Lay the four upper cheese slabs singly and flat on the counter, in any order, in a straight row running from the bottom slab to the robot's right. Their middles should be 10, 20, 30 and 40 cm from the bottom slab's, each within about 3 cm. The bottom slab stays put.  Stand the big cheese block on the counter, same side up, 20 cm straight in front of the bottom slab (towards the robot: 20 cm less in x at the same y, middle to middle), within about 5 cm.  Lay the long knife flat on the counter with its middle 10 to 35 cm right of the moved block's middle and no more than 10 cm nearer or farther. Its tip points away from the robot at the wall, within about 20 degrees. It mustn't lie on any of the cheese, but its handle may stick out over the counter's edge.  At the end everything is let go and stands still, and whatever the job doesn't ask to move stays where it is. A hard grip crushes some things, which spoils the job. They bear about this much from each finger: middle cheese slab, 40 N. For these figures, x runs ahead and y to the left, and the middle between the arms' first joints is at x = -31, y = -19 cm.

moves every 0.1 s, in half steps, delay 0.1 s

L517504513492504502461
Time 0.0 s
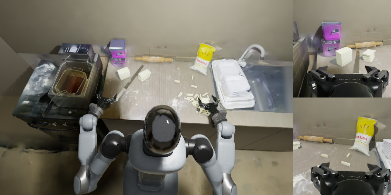C562 R604773401481528594598500519102e609777244 L434770406529527592595500469102e412777252

L534510528482508507460
L544506536480512509469e374428569
L544510534480512509488
L542518532478510509500
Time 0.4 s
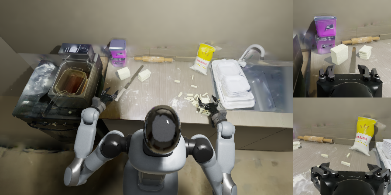C562 R604773401481528594598500519102e609777244 L441771412533538586593500464064e397769263

L540518532478510509500e395380594
L538520532479510513500e412372607
L534522532477510513500
L528524526471510516500
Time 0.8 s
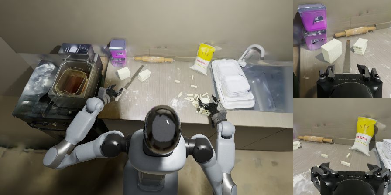C562 R604773401481528594598500519102e609777244 L449774418536553576590500457063e377744283

L517524525469508518500e469352622
L509528522473504520500
L501520514485500513500
L494506500492502504500
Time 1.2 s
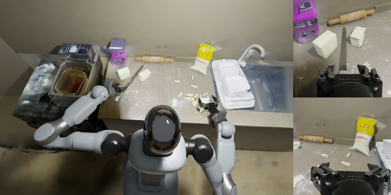C562 R604773401481528594598500519102e609777244 L454779422533570563588501453063e371718305

L494512498482506507500
L490522495471506514500e542292572
L468520502473500520500e560288571
L460520500481498519500
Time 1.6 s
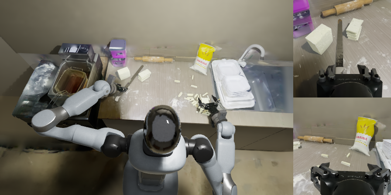C562 R604773401481528594598500519102e609777244 L455782421531580551587499450063e375697315

L482520495487500511500
L490512497488500507500e540436530
L492510496488500507500e548426531
L484510499488500509500
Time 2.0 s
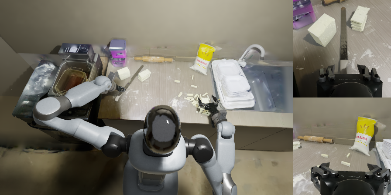C562 R604773401481528594598500519102e609777244 L451785420524587543587500450063e384679322

L486514495488500507500
L490512497490500505500e546450525
L496504500e539456516
L492500500
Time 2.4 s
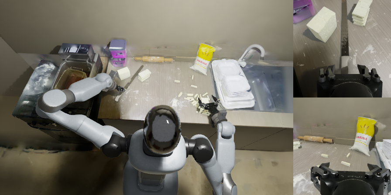C562 R604773401481528594598500519102e609777244 L449787419521591536587500450063e391670327

hold
hold
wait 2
L504516506
L507530514500502500500
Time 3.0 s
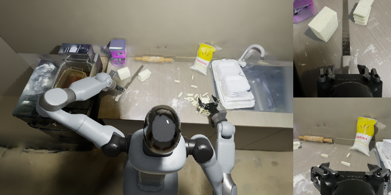C562 R604773401481528594598500519102e609777244 L449788419521591536587500450063e393668328

L505536518e538482542
L505532520502504502500e545474544
L501538516
L503544512
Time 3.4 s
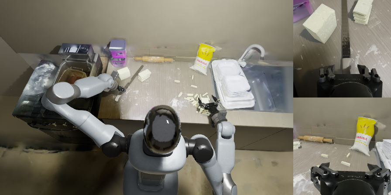C562 R604773401481528594598500519102e609777244 L450794422521591536586501448063e398666335

L504530508
L502516506e521492519
L500504506500500500460e519488511
L496502500500500500460
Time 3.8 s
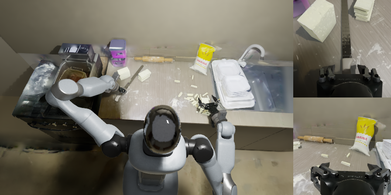C562 R604773401481528594598500519102e609777244 L451800424521591536586501448058e401667340

L498502500500500500464
L498500500500500500483
L500500500500500500486
L500500500500500500486
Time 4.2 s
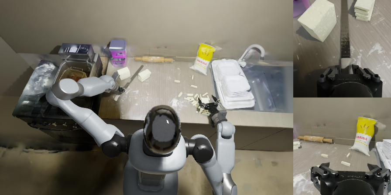C562 R604773401481528594598500519102e609777244 L451800424521591536586501448032e401667340

L500500500500500500486
L500492500
L500482500
L500460502
L502440504e520460473
L502456506e521466483
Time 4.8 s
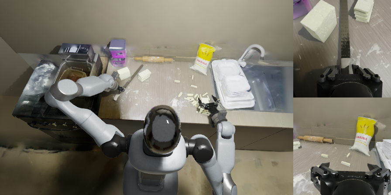C562 R604773401481528594598500519102e609777244 L451795423521591535586500448032e402665338

L500484504
hold
hold
hold
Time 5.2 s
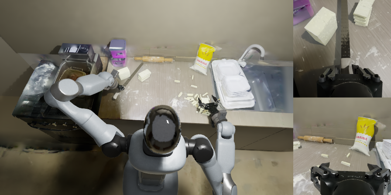C562 R604773401481528594598500519102e609777244 L451791424521591536586501448032e404661336

hold
L523478483
L542456464500498500490
L556458455500498500490
L554474455500496500490e539458480
L553488453500494500490e543460490
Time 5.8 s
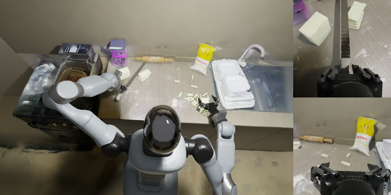C562 R604773401481528594598500519102e609777244 L458785417520591536587500451032e407656331

L549494453500494502490
L553500451500494502490
L553500453500494500490
L553500451500494500490
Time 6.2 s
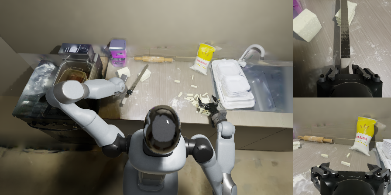C562 R604773401481528594598500519102e609777244 L468784408518591538590500456032e414650330

L553500453500494500490
L555498453500494500490
L551500453500494502490
L551500453500494502490e505504514
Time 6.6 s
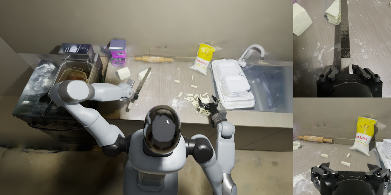C562 R604773401481528594598500519102e609777244 L479784399516591539593500462032e419647331

L553500453500494500490e495512522
L557500453500494498490
L553500453500494500490
L559500451500494498490e377706619
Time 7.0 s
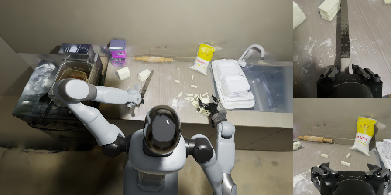C562 R604773401481528594598500519102e609777244 L488784391511591540595502468032e416655338

L563498450500492494490
L563496452500494494490
L559498453498494498490e535610588
L559500453500494498490
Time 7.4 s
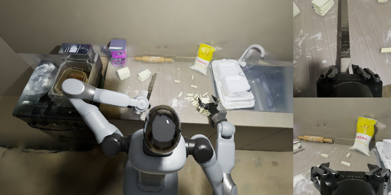C562 R604773401481528594598500519102e609777244 L498784381509591541597502474032e405687359

L559500453500494498490
L554504455500494500490
L554510457500494498490
L548526463
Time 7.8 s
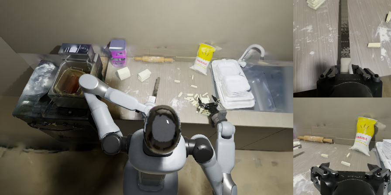C562 R604773401481528594598500519102e609777244 L510785372507591541598501480032e420697373

L538534472
L521530481e553492515
L511526489e537490508
L508528498
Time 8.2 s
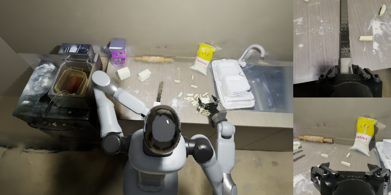C562 R604773401481528594598500519102e609777244 L516791366508591541598500481032e433698379

L508528496
L506524496
L506518498
L504514500
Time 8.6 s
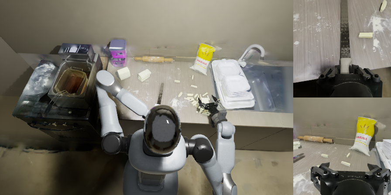C562 R604773401481528594598500519102e609777244 L517796365508591541598501481032e437699380

L504512500
L502514502
L500514502
L500510502
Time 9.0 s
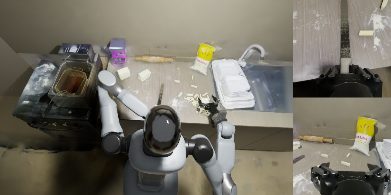C562 R604773401481528594598500519102e609777244 L518798365508591541598501481032e439700381

L502508500
L502504500500500500521
L502502500500500500521
L502500500500500500517
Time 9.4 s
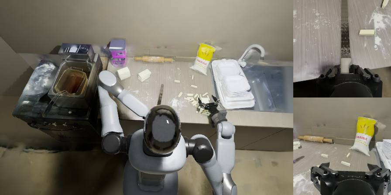C562 R604773401481528594598500519102e609777244 L518800365507591541598501481040e439701381

L500500500500500500505
hold
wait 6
L500478502
L500456502
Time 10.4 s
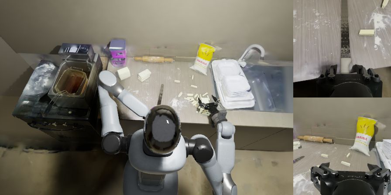C562 R604773401481528594598500519102e609777244 L517799365507591541598501481051e438700381

L489448521500504498525
L476454537500510500525
L465466548498512500519
L465476550498514500506
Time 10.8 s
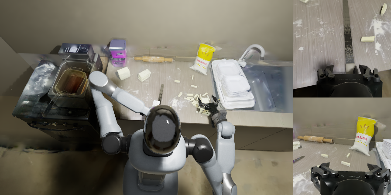C562 R604773401481528594598500519102e609777244 L514791370509591539597501476073e427697376

L461484552498512500500
L461488552498512500500
L459488552498512500500e427490446
L461488552498512500500e435488448
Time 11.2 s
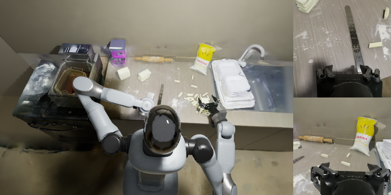C562 R604773401481528594598500519102e609777244 L506787380513592536594501465076e409698367

L459486554498510500500
L459488554498510500500
L459486556498512500500
L459488554498512502500
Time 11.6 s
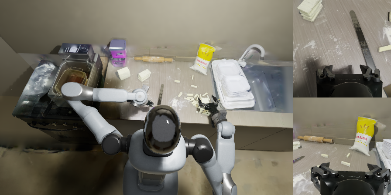C562 R604773401481528594598500519102e609777244 L498785390516593533590500456076e397697357

L459486556498510502500e472490464
L459488554498512500500e478484467
L455486559500512500500
L455488557498510502500
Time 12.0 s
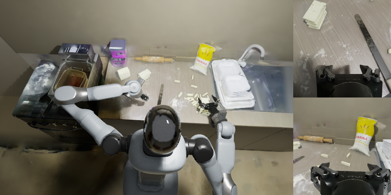C562 R604773401481528594598500519102e609777244 L491783400519593530585500447076e393693350

L447486559498510506500e574324454
L443488561498510506500e574368464
L445488561500510504500
L449488561500510502500
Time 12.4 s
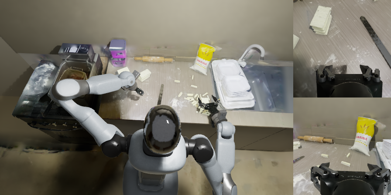C562 R604773401481528594598500519102e609777244 L483780410521594526579500439076e404666342

L453490557498512502500e546458499
L453490559498512504500e542468506
L451490561500510504500
L453490559500510502500
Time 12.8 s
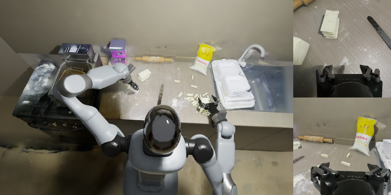C562 R604773401481528594598500519102e609777244 L474779421521595523572500431076e412659342

L457492557498512502500e529492518
L455492559498512502500e543486522
L453490561500512504500
L451490559500512502500
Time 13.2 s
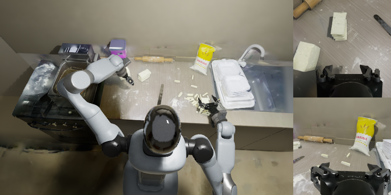C562 R604773401481528594598500519102e609777244 L466778431522596519565500424076e417659347

L457490559500512502500e544498530
L455490561500512504500e554496535
L453490561500512506500
L451492561500512504500
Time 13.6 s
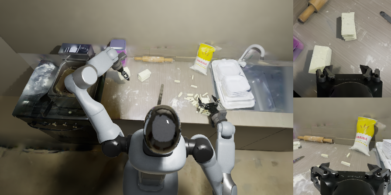C562 R604773401481528594598500519102e609777244 L458776441523596516557500418076e424660353

L472494538502506502500
L476492535502506502500e527506520
L476492533500510500500e532510526
L468494538500508504500
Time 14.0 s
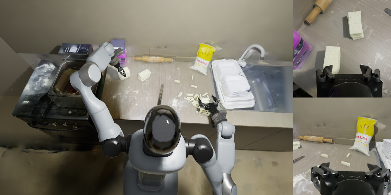C562 R604773401481528594598500519102e609777244 L452775448523596514551500414076e427663358

L477494525
L489494519500504502500
L489496517
L487496519500504502500
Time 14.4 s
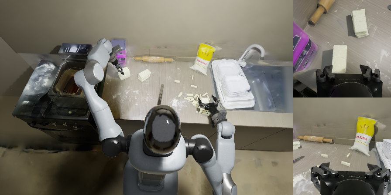C562 R604773401481528594598500519102e609777244 L448775453523597513549500413076e430666361

L487496517
L489496517502504500500
L491498515
L489498513500504502500
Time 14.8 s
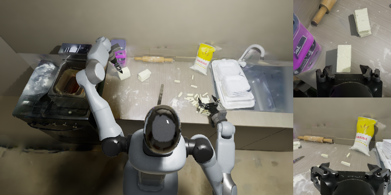C562 R604773401481528594598500519102e609777244 L446774456523597512546500411076e430668364

L491498511
L496496508
L500498504
hold
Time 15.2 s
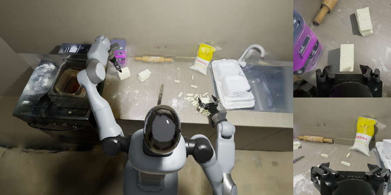C562 R604773401481528594598500519102e609777244 L445774458522597512545501411076e431670365

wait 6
L522514505
L543528510
L541550508
L520558503
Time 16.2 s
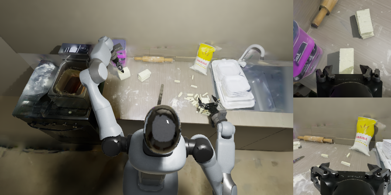C562 R604773401481528594598500519102e609777244 L450778459522597512545501411076e433671367

L506548500
L504532500
L502526502
L500520500
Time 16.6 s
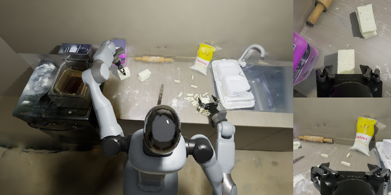C562 R604773401481528594598500519102e609777244 L451787459521597512545501411076e434675369

L502514498e486510501
L502506500500500498460e486506499
L502504500500500498460
L502500500500500498466
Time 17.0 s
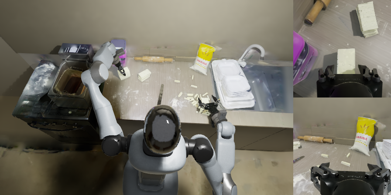C562 R604773401481528594598500519102e609777244 L451789459522597512545501410057e432676370

L500498500500498498485
L502500500500498500489
L502500500500500500489
L502498500500500500490
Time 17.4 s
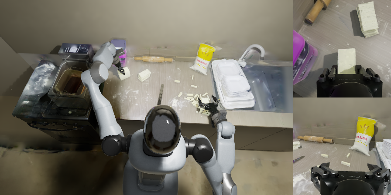C562 R604773401481528594598500519102e609777244 L451789459522597512545501411044e432676370

L502490500
L502482500
L500466502
L500458504
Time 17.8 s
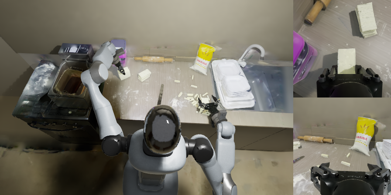C562 R604773401481528594598500519102e609777244 L451787459522597511545500411044e432676370

L498470506
L498486506
L496496502
L498496504
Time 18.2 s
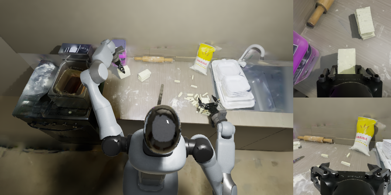C562 R604773401481528594598500519102e609777244 L451783459522597511545500411043e432674368

L498496504
L498496504
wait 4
L517500479500506500490
L534498456500512500490
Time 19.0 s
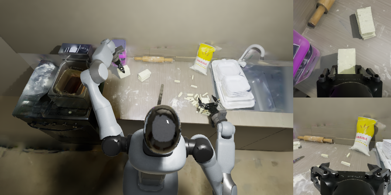C562 R604773401481528594598500519102e609777244 L451783459522597512545501411043e432673368

L547500443500516498490
L549504441500516498490
L547504441498516498490
L545502441498516498490
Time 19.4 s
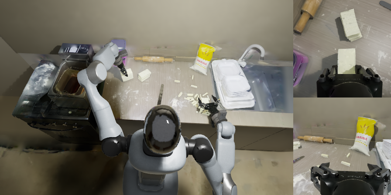C562 R604773401481528594598500519102e609777244 L459782449523597510536501407043e432667363

L545502443500514500490
L547500441500516500490
L549502439498516498490e489484479
L547502441498516498490e487486481
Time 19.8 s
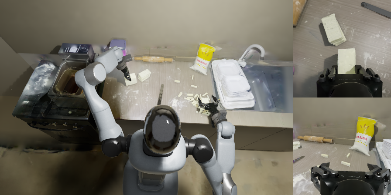C562 R604773401481528594598500519102e609777244 L467782439524597508526501403043e432661359

L547502443498514498490
L547500443500514500490
L547500443500516500490
L547500441498516498490
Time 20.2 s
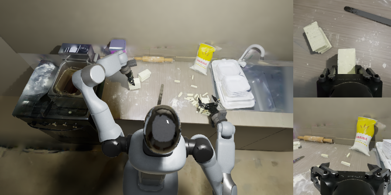C562 R604773401481528594598500519102e609777244 L475782428524597505516501401043e431658355

L545502443498516498490e493490486
L545500443500516500490e491492486
L545502443500516498490
L541504448500514498490
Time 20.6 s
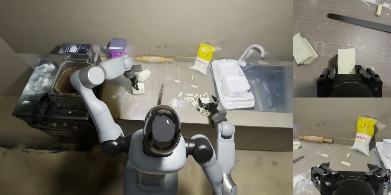C562 R604773401481528594598500519102e609777244 L484782418524597502505501400043e431655352

L528504462500510500490
L522512473500506500490
L517518479500506500490
L515520479
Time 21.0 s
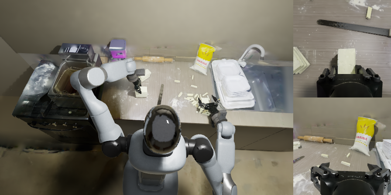C562 R604773401481528594598500519102e609777244 L489783411525597501499501400043e431654351

L515516483498504498490
L513514485e492510508
L509510489500504498490
L506510494
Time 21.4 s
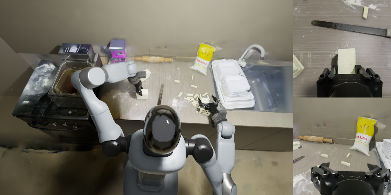C562 R604773401481528594598500519102e609777244 L491786409525597500497501400043e432655352

L506514496
L504516496
L504512498
L504508498
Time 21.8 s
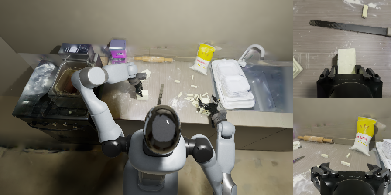C562 R604773401481528594598500519102e609777244 L491788408525597500496501400043e431656353

L502506500500500500521
L502502500500500500521
L502502498500500500517
L502502496500500500505
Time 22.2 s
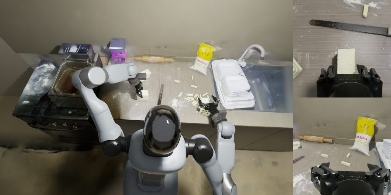C562 R604773401481528594598500519102e609777244 L491789409525597500496501400060e431656353

L502502496
L502502498
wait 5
L500478500
L500456500
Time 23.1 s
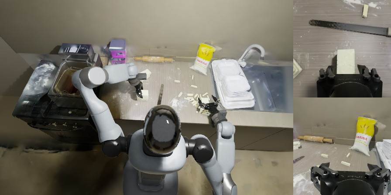C562 R604773401481528594598500519102e609777244 L491788408525597500496501400063e431656353

L502442502
L500442502
L497452524500492494500
L497462546499484490500e474510499
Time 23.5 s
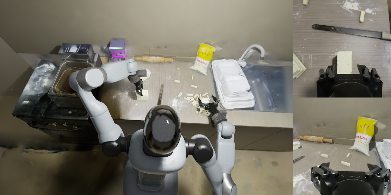C562 R604773401481528594598500519102e609777244 L491778408525597500497501400063e430653349

L491484561501478488500e469524512
L496498562501478488500
L492510563501478488500
L490510565503476488500
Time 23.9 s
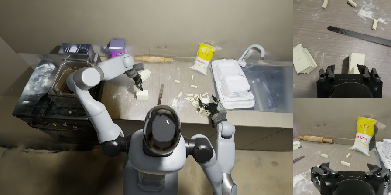C562 R604773401481528594598500519102e609777244 L491776419533594504511500401063e426657351

L490512563503476488500
L489514561503478488500
L490514563503478488500
L492512563503476488500
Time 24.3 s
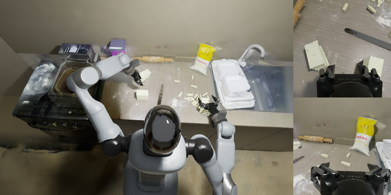C562 R604773401481528594598500519102e609777244 L489779431540591512527501404063e423662355

L492512563505476488500
L492512563505478490500
L491512557503480490500
L495508548504484492500
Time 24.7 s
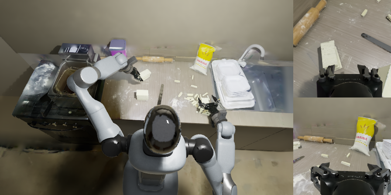C562 R604773401481528594598500519102e609777244 L488781443544587521542501409063e420668358

L492508541504486494500
L497502524504492496500
L495502518504494496500
L497502518502492496500
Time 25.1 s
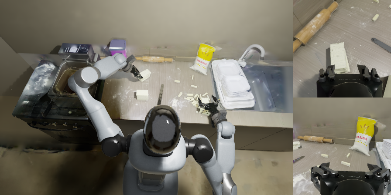C562 R604773401481528594598500519102e609777244 L488783450546585527550501413063e419671360

L497504518502492496500
L497502518502494496500
L495502516502494496500
L495502518502494498500
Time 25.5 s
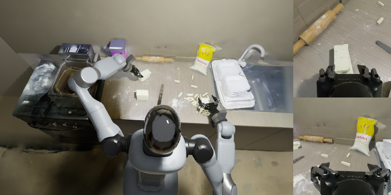C562 R604773401481528594598500519102e609777244 L487784453546583530554500416063e419673361

L497502518502494498500
L499500512
L498500504
hold
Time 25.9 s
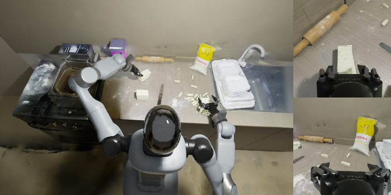C562 R604773401481528594598500519102e609777244 L487784455546583532556500417063e419674362

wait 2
L517516515
L531530524
L529524516
L515518513
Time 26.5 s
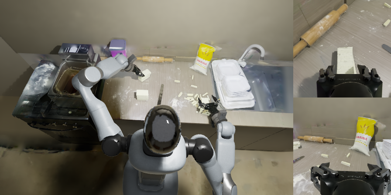C562 R604773401481528594598500519102e609777244 L491788458546583532556500417063e422676365

L509522512
L506522504
L502514502
L502504502502500500478
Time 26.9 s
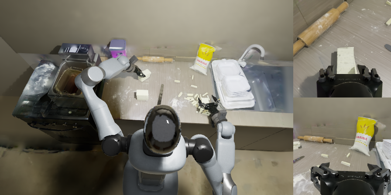C562 R604773401481528594598500519102e609777244 L492792459546583532556500417063e423679368

L502502500502500500478
L502500500500500500484
L502498500500500500491
L502498500500500500491
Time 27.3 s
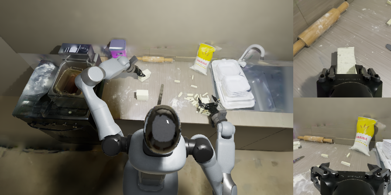C562 R604773401481528594598500519102e609777244 L492792460546582533557501418050e423679368

L502500500500500500491
L502490500
L502482500
L502466500
L500456498
L500468500
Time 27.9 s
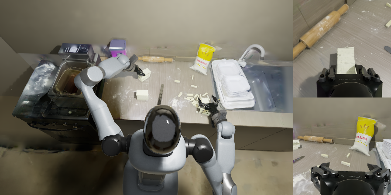C562 R604773401481528594598500519102e609777244 L492788460546583533557501418050e423677367

L500490500
L498504498
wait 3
L522502495500490500490
L545500489500482500490
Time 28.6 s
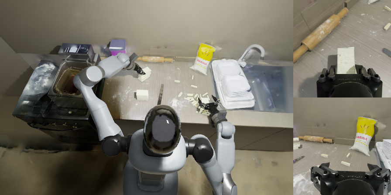C562 R604773401481528594598500519102e609777244 L493785460545582534558501419050e424675366

L567500480500482500490
L569500480500482500490
L563508478498482500490
L563512480500482500490
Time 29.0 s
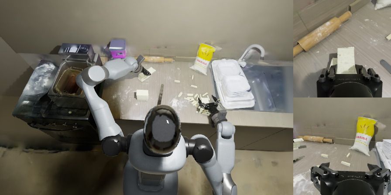C562 R604773401481528594598500519102e609777244 L504785458540582540570501429050e427674366

L557526483500484500490
L551534483500486500490
L531526490500492500490e529506514
L520524493500496500490
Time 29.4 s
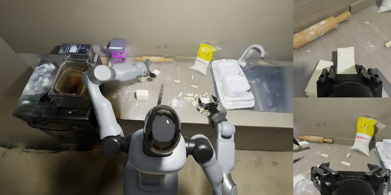C562 R604773401481528594598500519102e609777244 L514790455536582545578500437050e433675369

L508528500
L508532496500498502490
L506524498
L506518500500498502490e497520510
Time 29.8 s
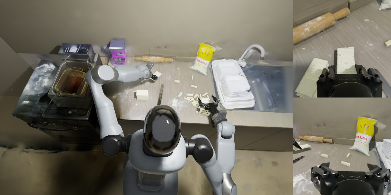C562 R604773401481528594598500519102e609777244 L516795454535582545579500439050e436677371

L504512500e492520508
L504510500
L500510504
L500512504
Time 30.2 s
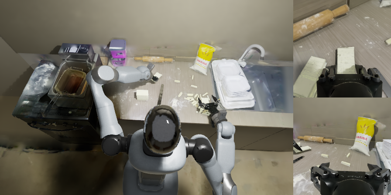C562 R604773401481528594598500519102e609777244 L517798454534583545580501440050e436680373

L500508504
L500508502
L500504502500500500517e492510502
L498502502500500500517e490510503
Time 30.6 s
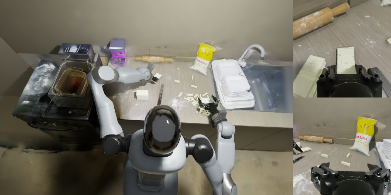C562 R604773401481528594598500519102e609777244 L517800454534583545580501440051e436681374

L498498504502500500514
L498498502502500500505
hold
hold
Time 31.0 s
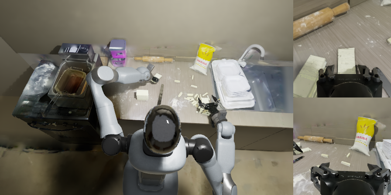C562 R604773401481528594598500519102e609777244 L517800454534582546580501440066e435682374

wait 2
L500488500
L500474500
L474450503502508498500
L446434507502518498500
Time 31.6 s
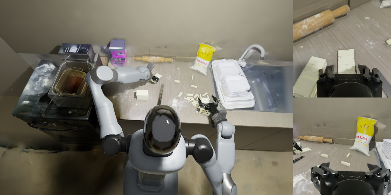C562 R604773401481528594598500519102e609777244 L517796454535582545579501438066e433680372

L429446512504518498496
L438466509504516498500
L440484503502516498500
L438486507502518496500
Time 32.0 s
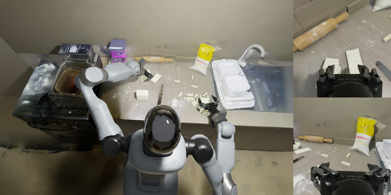C562 R604773401481528594598500519102e609777244 L505787455542580542569501428064e423677366

L458492508502510498500
L460496508502508498500
L468496502502512498500
L452500509502508498500
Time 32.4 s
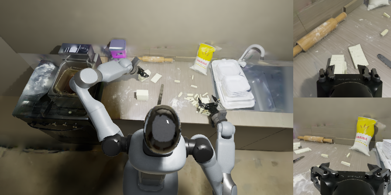C562 R604773401481528594598500519102e609777244 L497785456548579538562500421063e417677363

L474498505
L478498505500504500500
L482498503500506500500
L476500507502506500500
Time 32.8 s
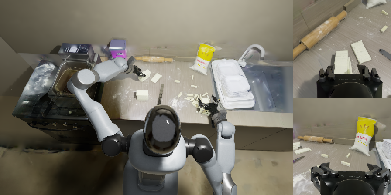C562 R604773401481528594598500519102e609777244 L492785456551578536558500419063e414678362

L478502503
L480502503500504498500
L482502501
L480502503500504500500
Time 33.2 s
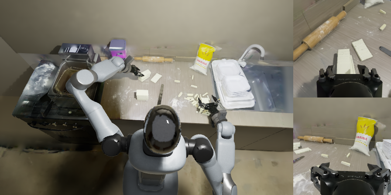C562 R604773401481528594598500519102e609777244 L489784457553577535555501416063e413679361

L486502501
L492502502
L496504500
L496504500
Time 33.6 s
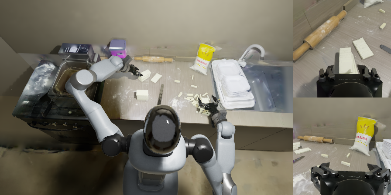C562 R604773401481528594598500519102e609777244 L487784457553577534553501416063e412679361

L496502500
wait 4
L515510509
L531518518
L543522524
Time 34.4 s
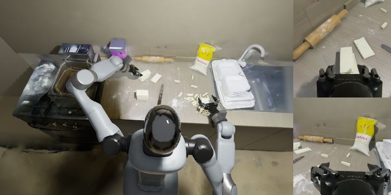C562 R604773401481528594598500519102e609777244 L488786458553578534554500416063e413680363

L544518528
L529522520
L521524515
L510520507
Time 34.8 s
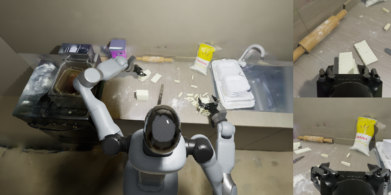C562 R604773401481528594598500519102e609777244 L494791462553578534554500416063e419683368

L508512504
L506502502502500498468
L506500500502500498468
L504500498500500500477
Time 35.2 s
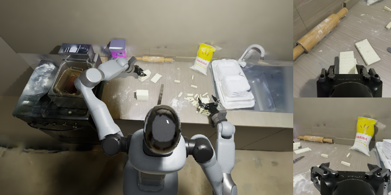C562 R604773401481528594598500519102e609777244 L495793463553577535554501416048e420685369

L502500500500500500491
L502500500500500500491
L504500500500500500491
L502490500
L502482500
L504464500
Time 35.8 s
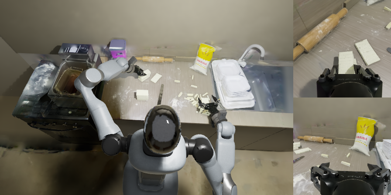C562 R604773401481528594598500519102e609777244 L495793463553577535554501416041e420685369

L504454500
L502466502
L500488500e490502497
Le492506498
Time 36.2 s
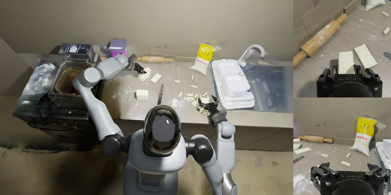C562 R604773401481528594598500519102e609777244 L495786463553577535554501416041e419682367

hold
hold
hold
L526502497500492500490
L550504495500484500490
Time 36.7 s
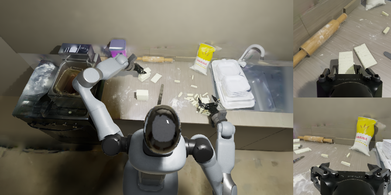C562 R604773401481528594598500519102e609777244 L495787463553577536555501417041e419682367

L571506484500484500490
L569508482500484500490
L567510482498484500490
L567510482498484500490
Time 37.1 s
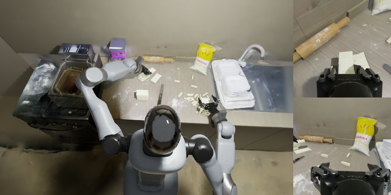C562 R604773401481528594598500519102e609777244 L507788462548577543566501425041e423682369

L565508484500484500490
L565510484500484500490
L567510484498482500490
L567510486498482500490
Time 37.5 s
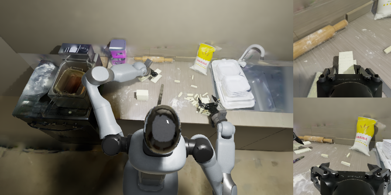C562 R604773401481528594598500519102e609777244 L519789460541577549576501435041e430682372

L567508488500484500490e539518522
L565508488500484500490e539524522
L565510486500484498490
L560508491500484500490
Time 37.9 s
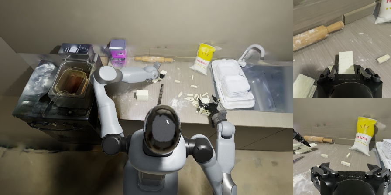C562 R604773401481528594598500519102e609777244 L532791458534577554584501446041e439685376

L538508494500490500490
L528510498502494500490e511532513
L518520501500492500490e505540516
L522522495498494498490
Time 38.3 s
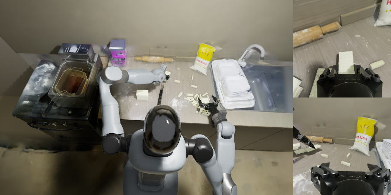C562 R604773401481528594598500519102e609777244 L539794457530577556588501452041e445689379

L518514499
L514510499500498500490
L508506502e496526508
L506508502e488532507
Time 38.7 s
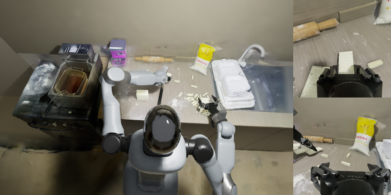C562 R604773401481528594598500519102e609777244 L542797456528577557589501454041e447693381

L500512502
L498512502
L498508502
L500508502e490524505
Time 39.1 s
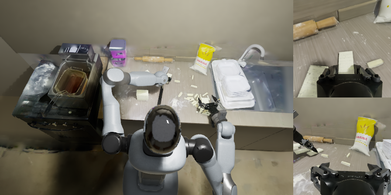C562 R604773401481528594598500519102e609777244 L543799456528577557589501454041e446697382

L500506502500498500520e488526505
L498502500500498498520
L500496502502500498516
L498500500500500500505
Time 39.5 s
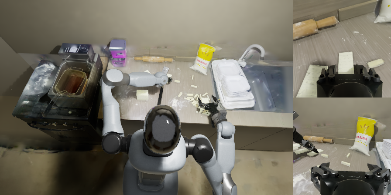C562 R604773401481528594598500519102e609777244 L543799456528577557589501455057e445700382

hold
hold
hold
hold
R481506515494506498460 L500486500
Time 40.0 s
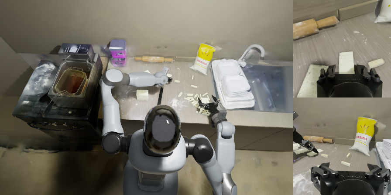C562 R604773401481528594598500519102e609778245 L543800456528577557589501455059e444700382

R460512528490512499460 L500474500
R436504536490510499469e535512550 L478468501500506500508
R436504538490510499489e581476555 L452472501500510500508
R436508536490510497500 L432480504500510500505e425492480
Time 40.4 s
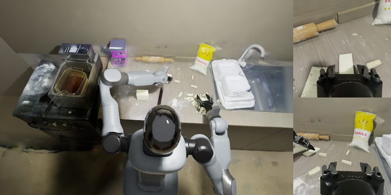C562 R598776406491535593600501509064e614780252 L541795456530577556588501452063e441698381

R434512534488508497500 L436490496500514500500e427496478
R434510534488508499500e585472613 L438494496500514500500
R438508536488510499500 L436494496500514500500
R438510536488510499500 L434492496498512500500
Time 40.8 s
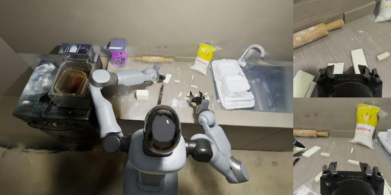C562 R588779413500544590600501499063e630775271 L528792456536577553583501444066e427696376

R438508540490510499500e512514640 L432494498498512500500
R442508539490510499500e492518639 L434492498500514500500
R442508539490510501500 L432496498500512500500e458474468
R440508541490512503500 L434494498500512500500e466470470
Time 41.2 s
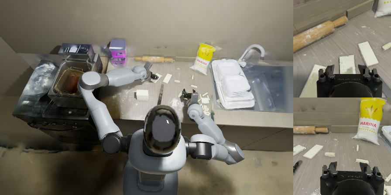C562 R578781420509551585599499490063e631778298 L515791456541577549576500435066e416694371

R440510539488512503500e441528622 L434492500500512502500
R440510539488512503500e473488618 L430492500498512502500
R448510541490510505500 L430492502500512500500
R473504526492508496500e602234667 L454496505
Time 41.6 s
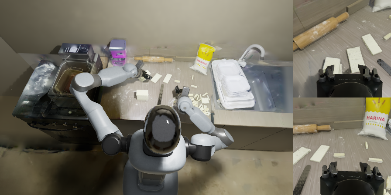C562 R565785427513559580598503482063e625776322 L503789455546577545569501428066e410690365

R490498531493512490500e551218663 L456498502500506500500e489482485
R480504535490516493500e489252653 L452492497498512500500e489478481
R475506548490520493500e446298637 L428490506500512502500
R469500554492520494500e420354611 L428490506500510500500
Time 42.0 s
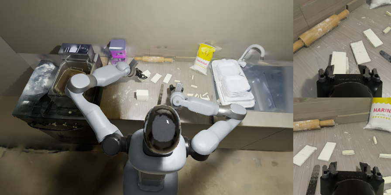C562 R557788431517566574597503475063e631738349 L494788454549577541563501423066e406688361

R461498550492516496500 L454496505
R454504545490514501500 L482498505
R456506541490514503500
R464506534492512502500e440468537 Le508486500
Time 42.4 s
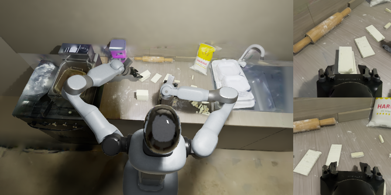C562 R548789439525571566593500464063e617721366 L486787455550577539561501421066e403688358

R472506528494510502500 Le510484501
R485502519
R489502515498504500500e473466512
R485504511498504502500e469456514
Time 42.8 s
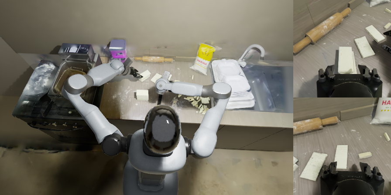C562 R543791443528574561591500459063e608717371 L486787455550577539561501421066e404686359

R487496517500504500500
R491500513498504500500
R491502511498504500500e472470510
R488502509496504500500e470462508
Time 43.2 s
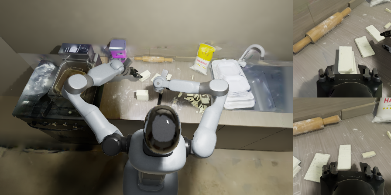C562 R540791445528576559590500456063e603711373 L486787455550577539561500421066e404686359

R491498515
R493498512500502500500 Le508488502
R496502504 Le508488502
Re494490500
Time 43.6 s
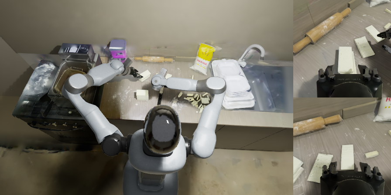C562 R538791447530576558589499455063e599707375 L486787455550577539561500421066e405685359

Re494490500
hold
hold
hold
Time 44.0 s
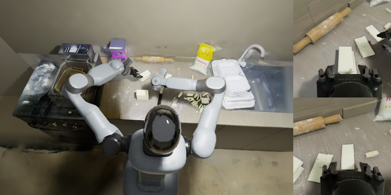C562 R538791447529576557589500455063e598706375 L486787455550577539561500421066e405685359

hold
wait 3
R511516519
R518532537
R520530529
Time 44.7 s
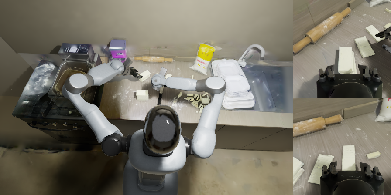C562 R539793450529576558589500455063e598707375 L486787455550577539561500421066e405685359

R515526515
R509526512
R506526506
R502518502
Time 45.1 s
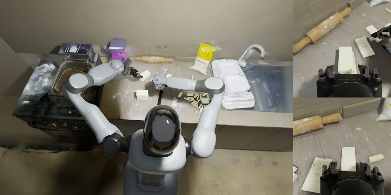C562 R541798453529576558589500455063e598710375 L486787455550577539561500421066e405685359

R498508500500500500469
R500504500500500500469
R502502500500500500477
R500502500500500500491
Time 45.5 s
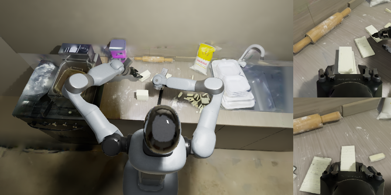C562 R541799453530576557589500455041e598711375 L486787455550577539561500421066e405685359

R500502500500500500491
R502502500500500500491
R500494500
R500484500
R500466500
R500450500
R498464500
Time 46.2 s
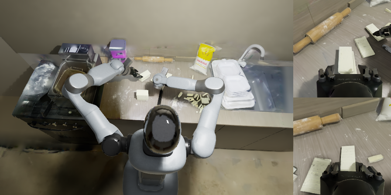C562 R542796453530576557589499455041e598709375 L486787455550577539561500421066e405685359

R498484500
hold
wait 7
R526500501500496500490
R554500499500490500490
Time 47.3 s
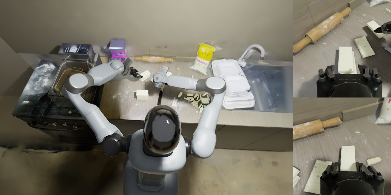C562 R542793453529576558589500455041e601707374 L486787455550577539561500421066e405685359

R574500498500488500490
R572502494500488500490
R570500494500488498490
R570502494500488498490
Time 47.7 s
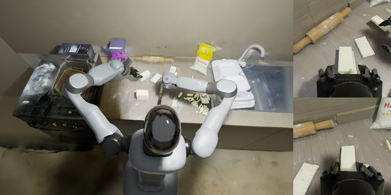C562 R554792453524576560593500463041e613706367 L486787455550577539561500421066e405685359

R570500496500490500490
R572502494500490500490
R570500496500488500490
R570502494498488500490
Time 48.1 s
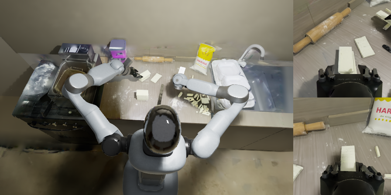C562 R568792453518576562596500471041e626705357 L486787455550577539561500421066e405685359

R570504494500490500490e555520445
R564506496500492500490e549524449
R542508494498494500490
R528512498500496500490
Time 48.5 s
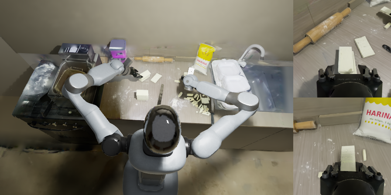C562 R581792452514576563598500478041e636708347 L486787455550577539561500421066e405685359

R522518499500496500490
R524526495498496500490
R522522497
R520518499
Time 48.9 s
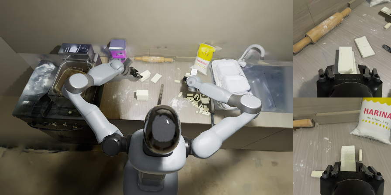C562 R584794452512576563598500482041e639709344 L486787455550577539561500421066e405685359

R512514499500498500490
R508516498
R508520498
R506520498
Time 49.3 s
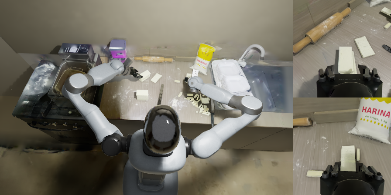C562 R586796452511576564598500483041e640709343 L486787455550577539561500421066e405685359

R506516498
R506514500
R504510500500502498520
R504508500500502498520
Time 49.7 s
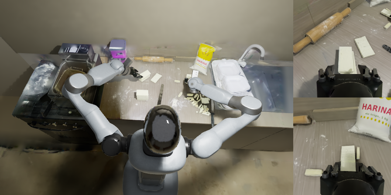C562 R587798452511576564598500482042e640710343 L486787455550577539561500421066e405685359

R500506498498500500516e502510500
R500506498498500500505
R502502500
R502504500
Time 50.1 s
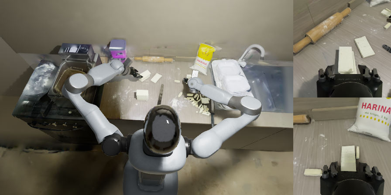C562 R587799451512577563598500482060e640711343 L486787455550577539561500421066e405685359

R502504500
hold
hold
hold
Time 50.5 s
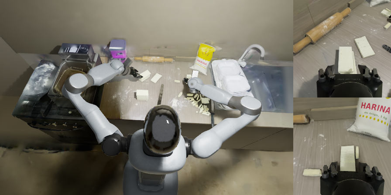C562 R587799451512577563598499482060e640711343 L486787455550577539561500421066e405685359

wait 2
R500486500
R500474500
R505440488504496500500
R510414471508494500500
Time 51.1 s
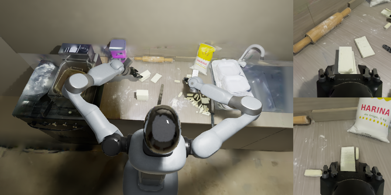C562 R587796451512577563598499483060e641711341 L486787455550577539561500421066e405685359

R516402461510494499500
R515406455510492499500e542506420
R519424449512490499500e541518410
R519440443514490501500
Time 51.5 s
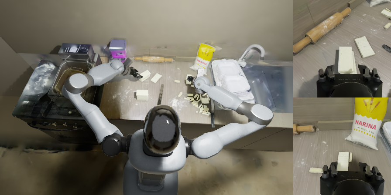C562 R591778443509572568599499488060e647709328 L486787455550577539561500421066e405685359

R517462441512488501500
R517470445512490499500
R519484443510490499500
R517492441510490501500
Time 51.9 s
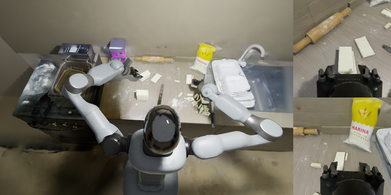C562 R595770433504566575600499495060e653713309 L486787455550577539561500421066e405685359

R521500441510492501500
R519502439510490501500
R519506439510490501500
R521508439508492502500
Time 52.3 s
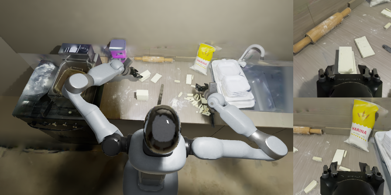C562 R599769422498559581600499503060e655719289 L486787455550577539561500421066e405685359

R517508443508492502500
R515506453506492504500
R514506461504494504500
R511504477e488490461
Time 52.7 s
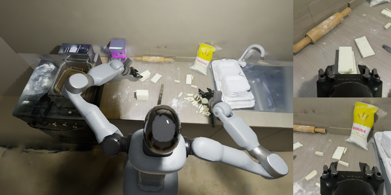C562 R602769413492554584600500510060e652724270 L486787455550577539561500421066e405685359

R505502480502500500500e490482471
R503502480504498500500
R505502480504496502500
R507502484
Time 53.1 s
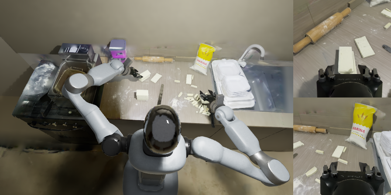C562 R604769409491552585599499511060e649723263 L486787455550577539561500421066e405685359

R507502484502498502500
R505502484
R505504484502498500500e491484476
R501502490e495482486
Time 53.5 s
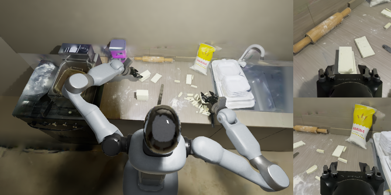C562 R605769406489550586599500513060e647723258 L486787455550577539561500421066e405685359

R502502494
hold
hold
hold
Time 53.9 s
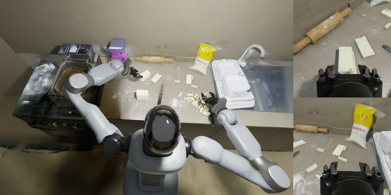C562 R605770405488550586599499514060e647721256 L486787455550577539561500421066e406685359

L515508511
L529518522
L538522528
L534520530
L523522523
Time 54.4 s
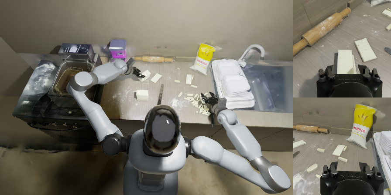C562 R605770405488550586599499514060e647721256 L492791459550577539561500421066e410687364

L515526515
L504522508
L502514504
L500504504502500500472
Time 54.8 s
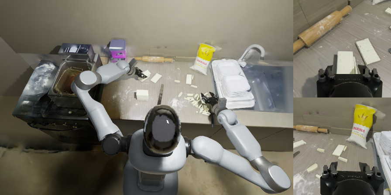C562 R605770405488550586599499514060e647721256 L495795461550577539561500421066e413689367

L502502502502500500472
L502500500500500500479
L500500498500500500491
L500500500500500500491
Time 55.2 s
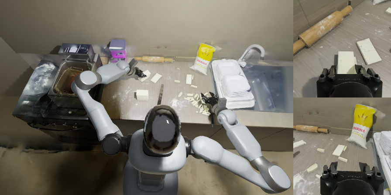C562 R605770405488550586599499514060e647721256 L495795462550577539561501421048e413689367

L500500500500500500491
L500492500
L500482500
L500464500
L500454500
L500468502
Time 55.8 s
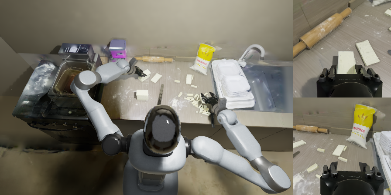C562 R605770405488550586599499514060e647721256 L495791461550577539561501421048e413688366

L500488502
hold
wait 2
L524502497500496500490
L550504495500492500490
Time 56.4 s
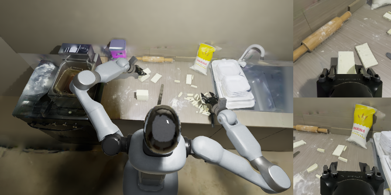C562 R605770405488550586599499514060e647721256 L495789462550577540562501421048e413686366

L573504486500492500490
L571504486500492500490
L567506486500492500490
L567506488500492500490
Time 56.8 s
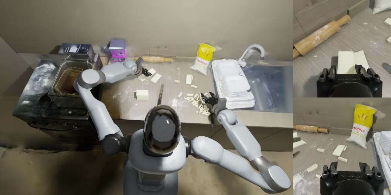C562 R605770405488550586599499514060e647721256 L507789461547577544567501426048e418686369

L569506488498494500490
L569506488500494500490
L568504492500492500490
L568504490500492500490e551496519
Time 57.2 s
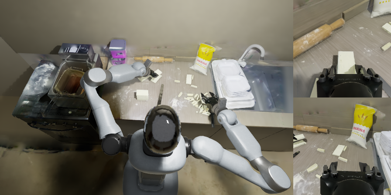C562 R605770405488550586599499514060e647721256 L520790459544577546572500431048e426687373

L568504490500492500490e553498519
L564502492502492500490
L564504494502490500490
L560506495500492500490
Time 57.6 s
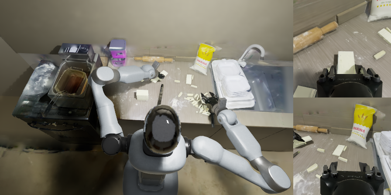C562 R605770405488550586599499514060e647721256 L532791457541577549577500436048e435687376

L544506496
L526512501502496500490
L520518501e511528511
L524520495e507532512
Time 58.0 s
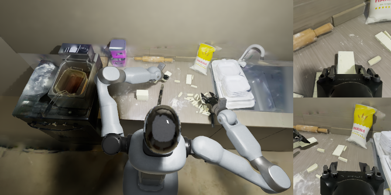C562 R605770405488550586599499514060e647721256 L540794457539577551579501439048e442689379

L518514499500498500490
L514510501
L512506499
L506508500e494520504
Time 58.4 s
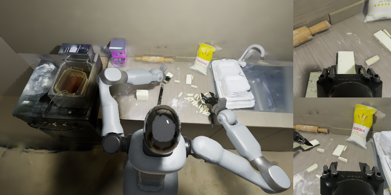C562 R605770405488550586599499514060e647721256 L543797456538577551580501439048e443694380

L502510502e492526506
L500512500
L500508502
L500504502
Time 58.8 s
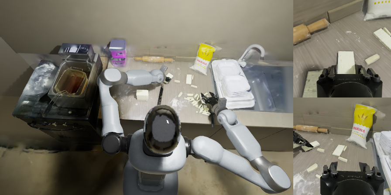C562 R605770405488550586599499514060e647721256 L544799456538577551580501439048e442697381

L500502502500498500520
L500500502500498500520e494516502
L502500502500500500516e492514502
L500500500500500500505
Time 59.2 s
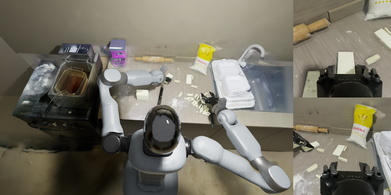C562 R605770405488550586599499514060e647721256 L544799456538577551580501440064e442698381

hold
hold
hold
hold
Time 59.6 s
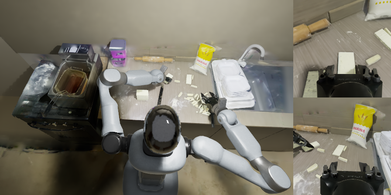C562 R605770405488550586599499514060e647721256 L543799456538577551580501440066e442699381

hold
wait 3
L500488500
L500474500
L476468501502502498500
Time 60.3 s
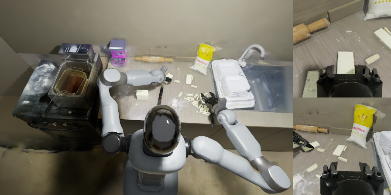C562 R605770405488550586599499514060e647721256 L544798456538577551580501440066e441698381

L452472501502506498500
L432486498502508498500
L436492494502508498500
L433496492502508498500
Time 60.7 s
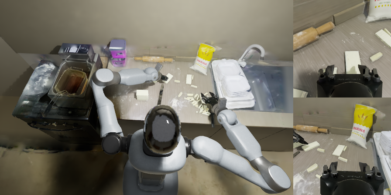C562 R605770405488550586599499514060e647721256 L534793456541576551577501436066e431695378

L435494492502508498500
L434496494500508500500
L436496494500508500500
L434494496502508498500
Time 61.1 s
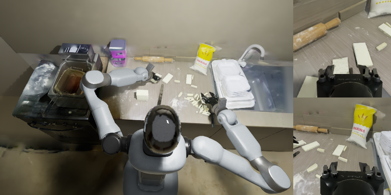C562 R605770405488550586599499514060e647721256 L521792455545575549573501432066e420694372

L432496494502508498500
L434498494502508498500
L436496496502508498500
L434496496502506498500
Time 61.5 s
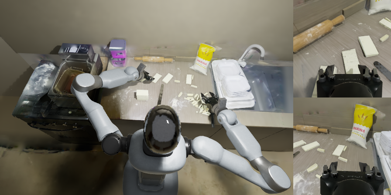C562 R605770405488550586599499514060e647721256 L508791453549574547568501427066e409693366

L434494496502506498500
L460496496
L464496500500504498500
L464494498500506498500
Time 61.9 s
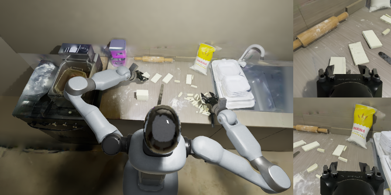C562 R605770405488550586599499514060e647721256 L498791452552573545565501424066e402693360

L452496503502502498500
L474498501
L480500499500502500500
L480498499
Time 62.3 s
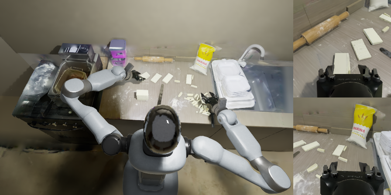C562 R605770405488550586599499514060e647721256 L491790452554572544563501422066e398694357

L474496503500502500500
L480498501
L482498501502502498500
L482498501
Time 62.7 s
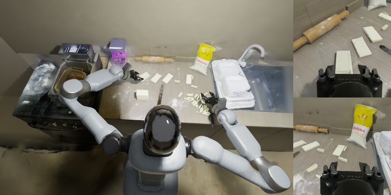C562 R605770405488550586599499514060e647721256 L488790452555572543562501421066e397694355

L480500501
L486498501
L492498500
L496498502
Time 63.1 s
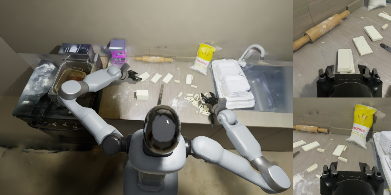C562 R605770405488550586599499514060e647721256 L485790452555571543561501421066e395694354

hold
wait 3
L519510515
L540518530
L552522537
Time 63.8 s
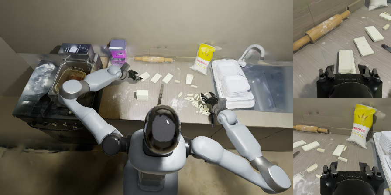C562 R605770405488550586599499514060e647721256 L487791454555571543561500421066e397694356

L546518541
L528512528
L515514517
L511522513
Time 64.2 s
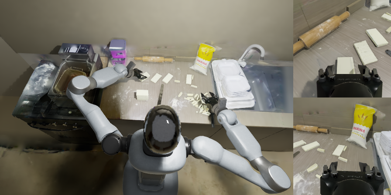C562 R605770405488550586599499514060e647721256 L495794460555571543561501421066e405696363

L510522505
L504514504
L500506502500500500471
L502502500500500500471
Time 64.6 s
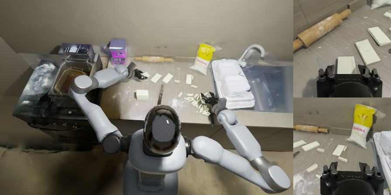C562 R605770405488550586599499514060e647721256 L496798461555571543561501421063e406698365

L502500500500500500479
L502500500500500500492
L502500500500500500492
L502500500500502500492
L502490500
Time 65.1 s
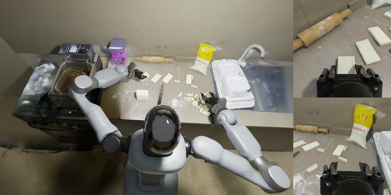C562 R605770405488550586599499514060e647721256 L496798461555571543561501421047e406698365

L502482502
L502466502
L502456500
L502466500
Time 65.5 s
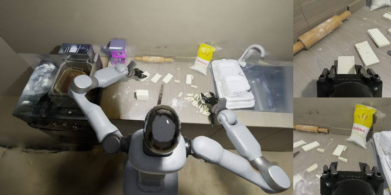C562 R605770405488550586599499514060e647721256 L496794461555572543561501421047e406696365

L500486500
hold
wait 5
L526500499500504500490
L552500499500508500490
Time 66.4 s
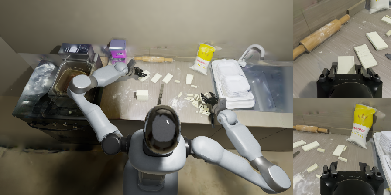C562 R605770405488550586599499514060e647721256 L497791461556571543561501420047e407695364

L570500498500512500490
L566500500500512500490
L564500502502510500490
L566500502502510500490
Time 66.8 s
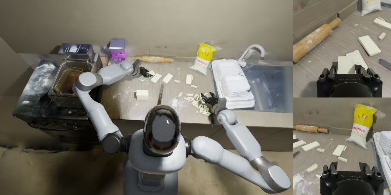C562 R605770405488550586599499514060e647721256 L509791460559571538554500416047e413695369

L566500502500512500490
L566500502500512500490
L564500504502510500490
L566502502502510500490
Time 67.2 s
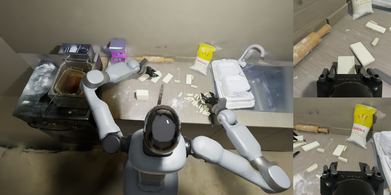C562 R605770405488550586599499514060e647721256 L522791460561571534548500412047e422696374

L566500502500512500490
L566500502500512500490
L564500504502510500490e543520520
L564502502502510500490e543522518
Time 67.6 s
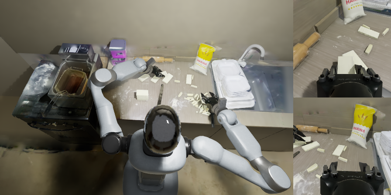C562 R605770405488550586599499514060e647721256 L535791460564571528540500408047e432697378

L566500502500510500490
L566498504500510500490
L564498504502510500490
L562500504502510500490
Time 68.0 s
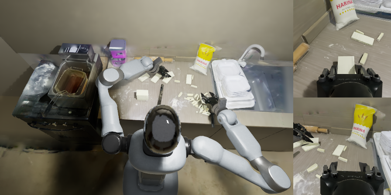C562 R605770405488550586599499514060e647721256 L549792459566571523533500406047e441701382

L564500502500512500490e551530513
L566500504500512500490e553534511
L564500506500508498490
L558502507502508498490
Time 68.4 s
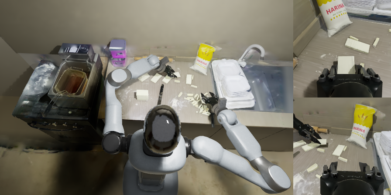C562 R605770405488550586599499514060e647721256 L561792459568572517525500403047e452706384

L538504506502506500490
L526512507
L520518505500502500490
L520522499500504500490
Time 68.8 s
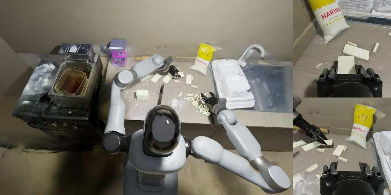C562 R605770405488550586599499514060e647721256 L569793459569571515521500402047e460709385

L516518503
L512514503502502502490e512524501
L508508500e504522502
L508506500
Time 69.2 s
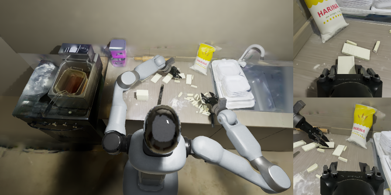C562 R605770405488550586599499514060e647721256 L572797459568572514519501402047e463713385

L502510502
L500516502
L502512500
L502510500
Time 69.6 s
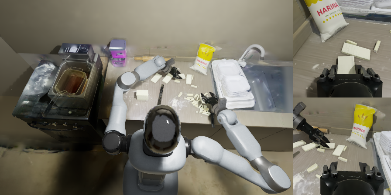C562 R605770405488550586599499514060e647721256 L572798459569571514520501402047e463715385

L502506498500502500516
L502504498500502500516
L502502500500500500513
L502504500
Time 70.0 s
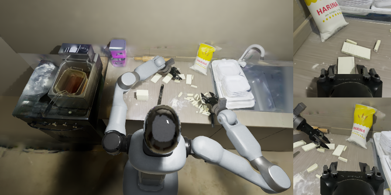C562 R605770405488550586599499514060e647721256 L572799459569571514519500402059e463716385

L502504498
L502504498
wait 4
L500480500
L500460500
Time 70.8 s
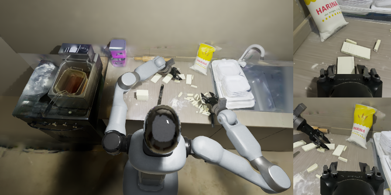C562 R605770405488550586599499514060e647721256 L572799459569571514519500402061e463715385

L488432501500500500524
L476418497500500498524
L462418494502500498518
L453428487500500500505
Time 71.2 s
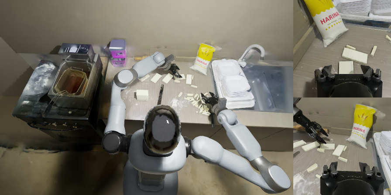C562 R605770405488550586599499514060e647721256 L569787459569571514520501402082e458708384

L453452485
L463472486
L469488488
L481492491
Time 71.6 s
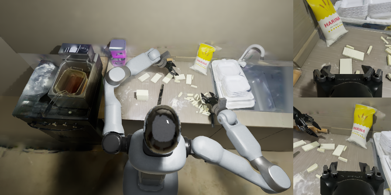C562 R605770405488550586599499514060e647721256 L560778457568571514520501402085e449701383

L482494495
L482498495
L478498497
L482496497
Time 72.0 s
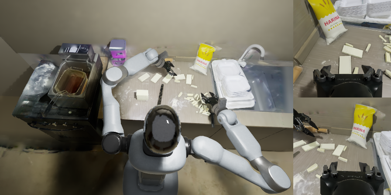C562 R605770405488550586599499514060e647721256 L557778456568571514520501402085e445700382

L484496497
L484496497
L484498497
L488498499
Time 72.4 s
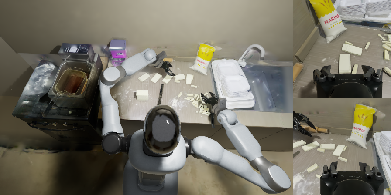C562 R605770405488550586599499514060e647721256 L554777455569572514520500402085e443699382

L494498500
L498496502
L498496502
hold
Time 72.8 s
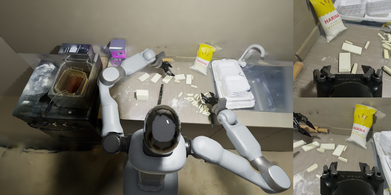C562 R605770405488550586599499514060e647721256 L553777455568572514520500402085e442699381

hold
hold
hold
hold
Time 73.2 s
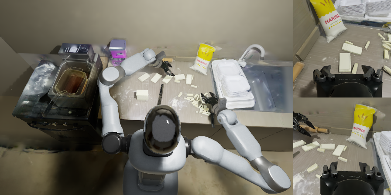C562 R605770405488550586599499514060e647721256 L553777456568571514520501402085e442699381

hold
hold
hold
hold
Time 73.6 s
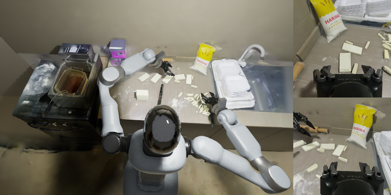C562 R605770405488550586599499514060e647721256 L553777456569571514520501402085e441699381

hold
hold
hold
hold
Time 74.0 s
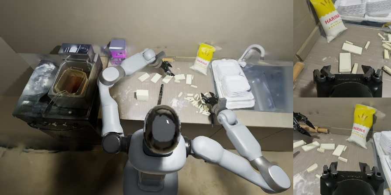C562 R605770405488550586599499514060e647721256 L553777456569571514520501402085e441699381

done
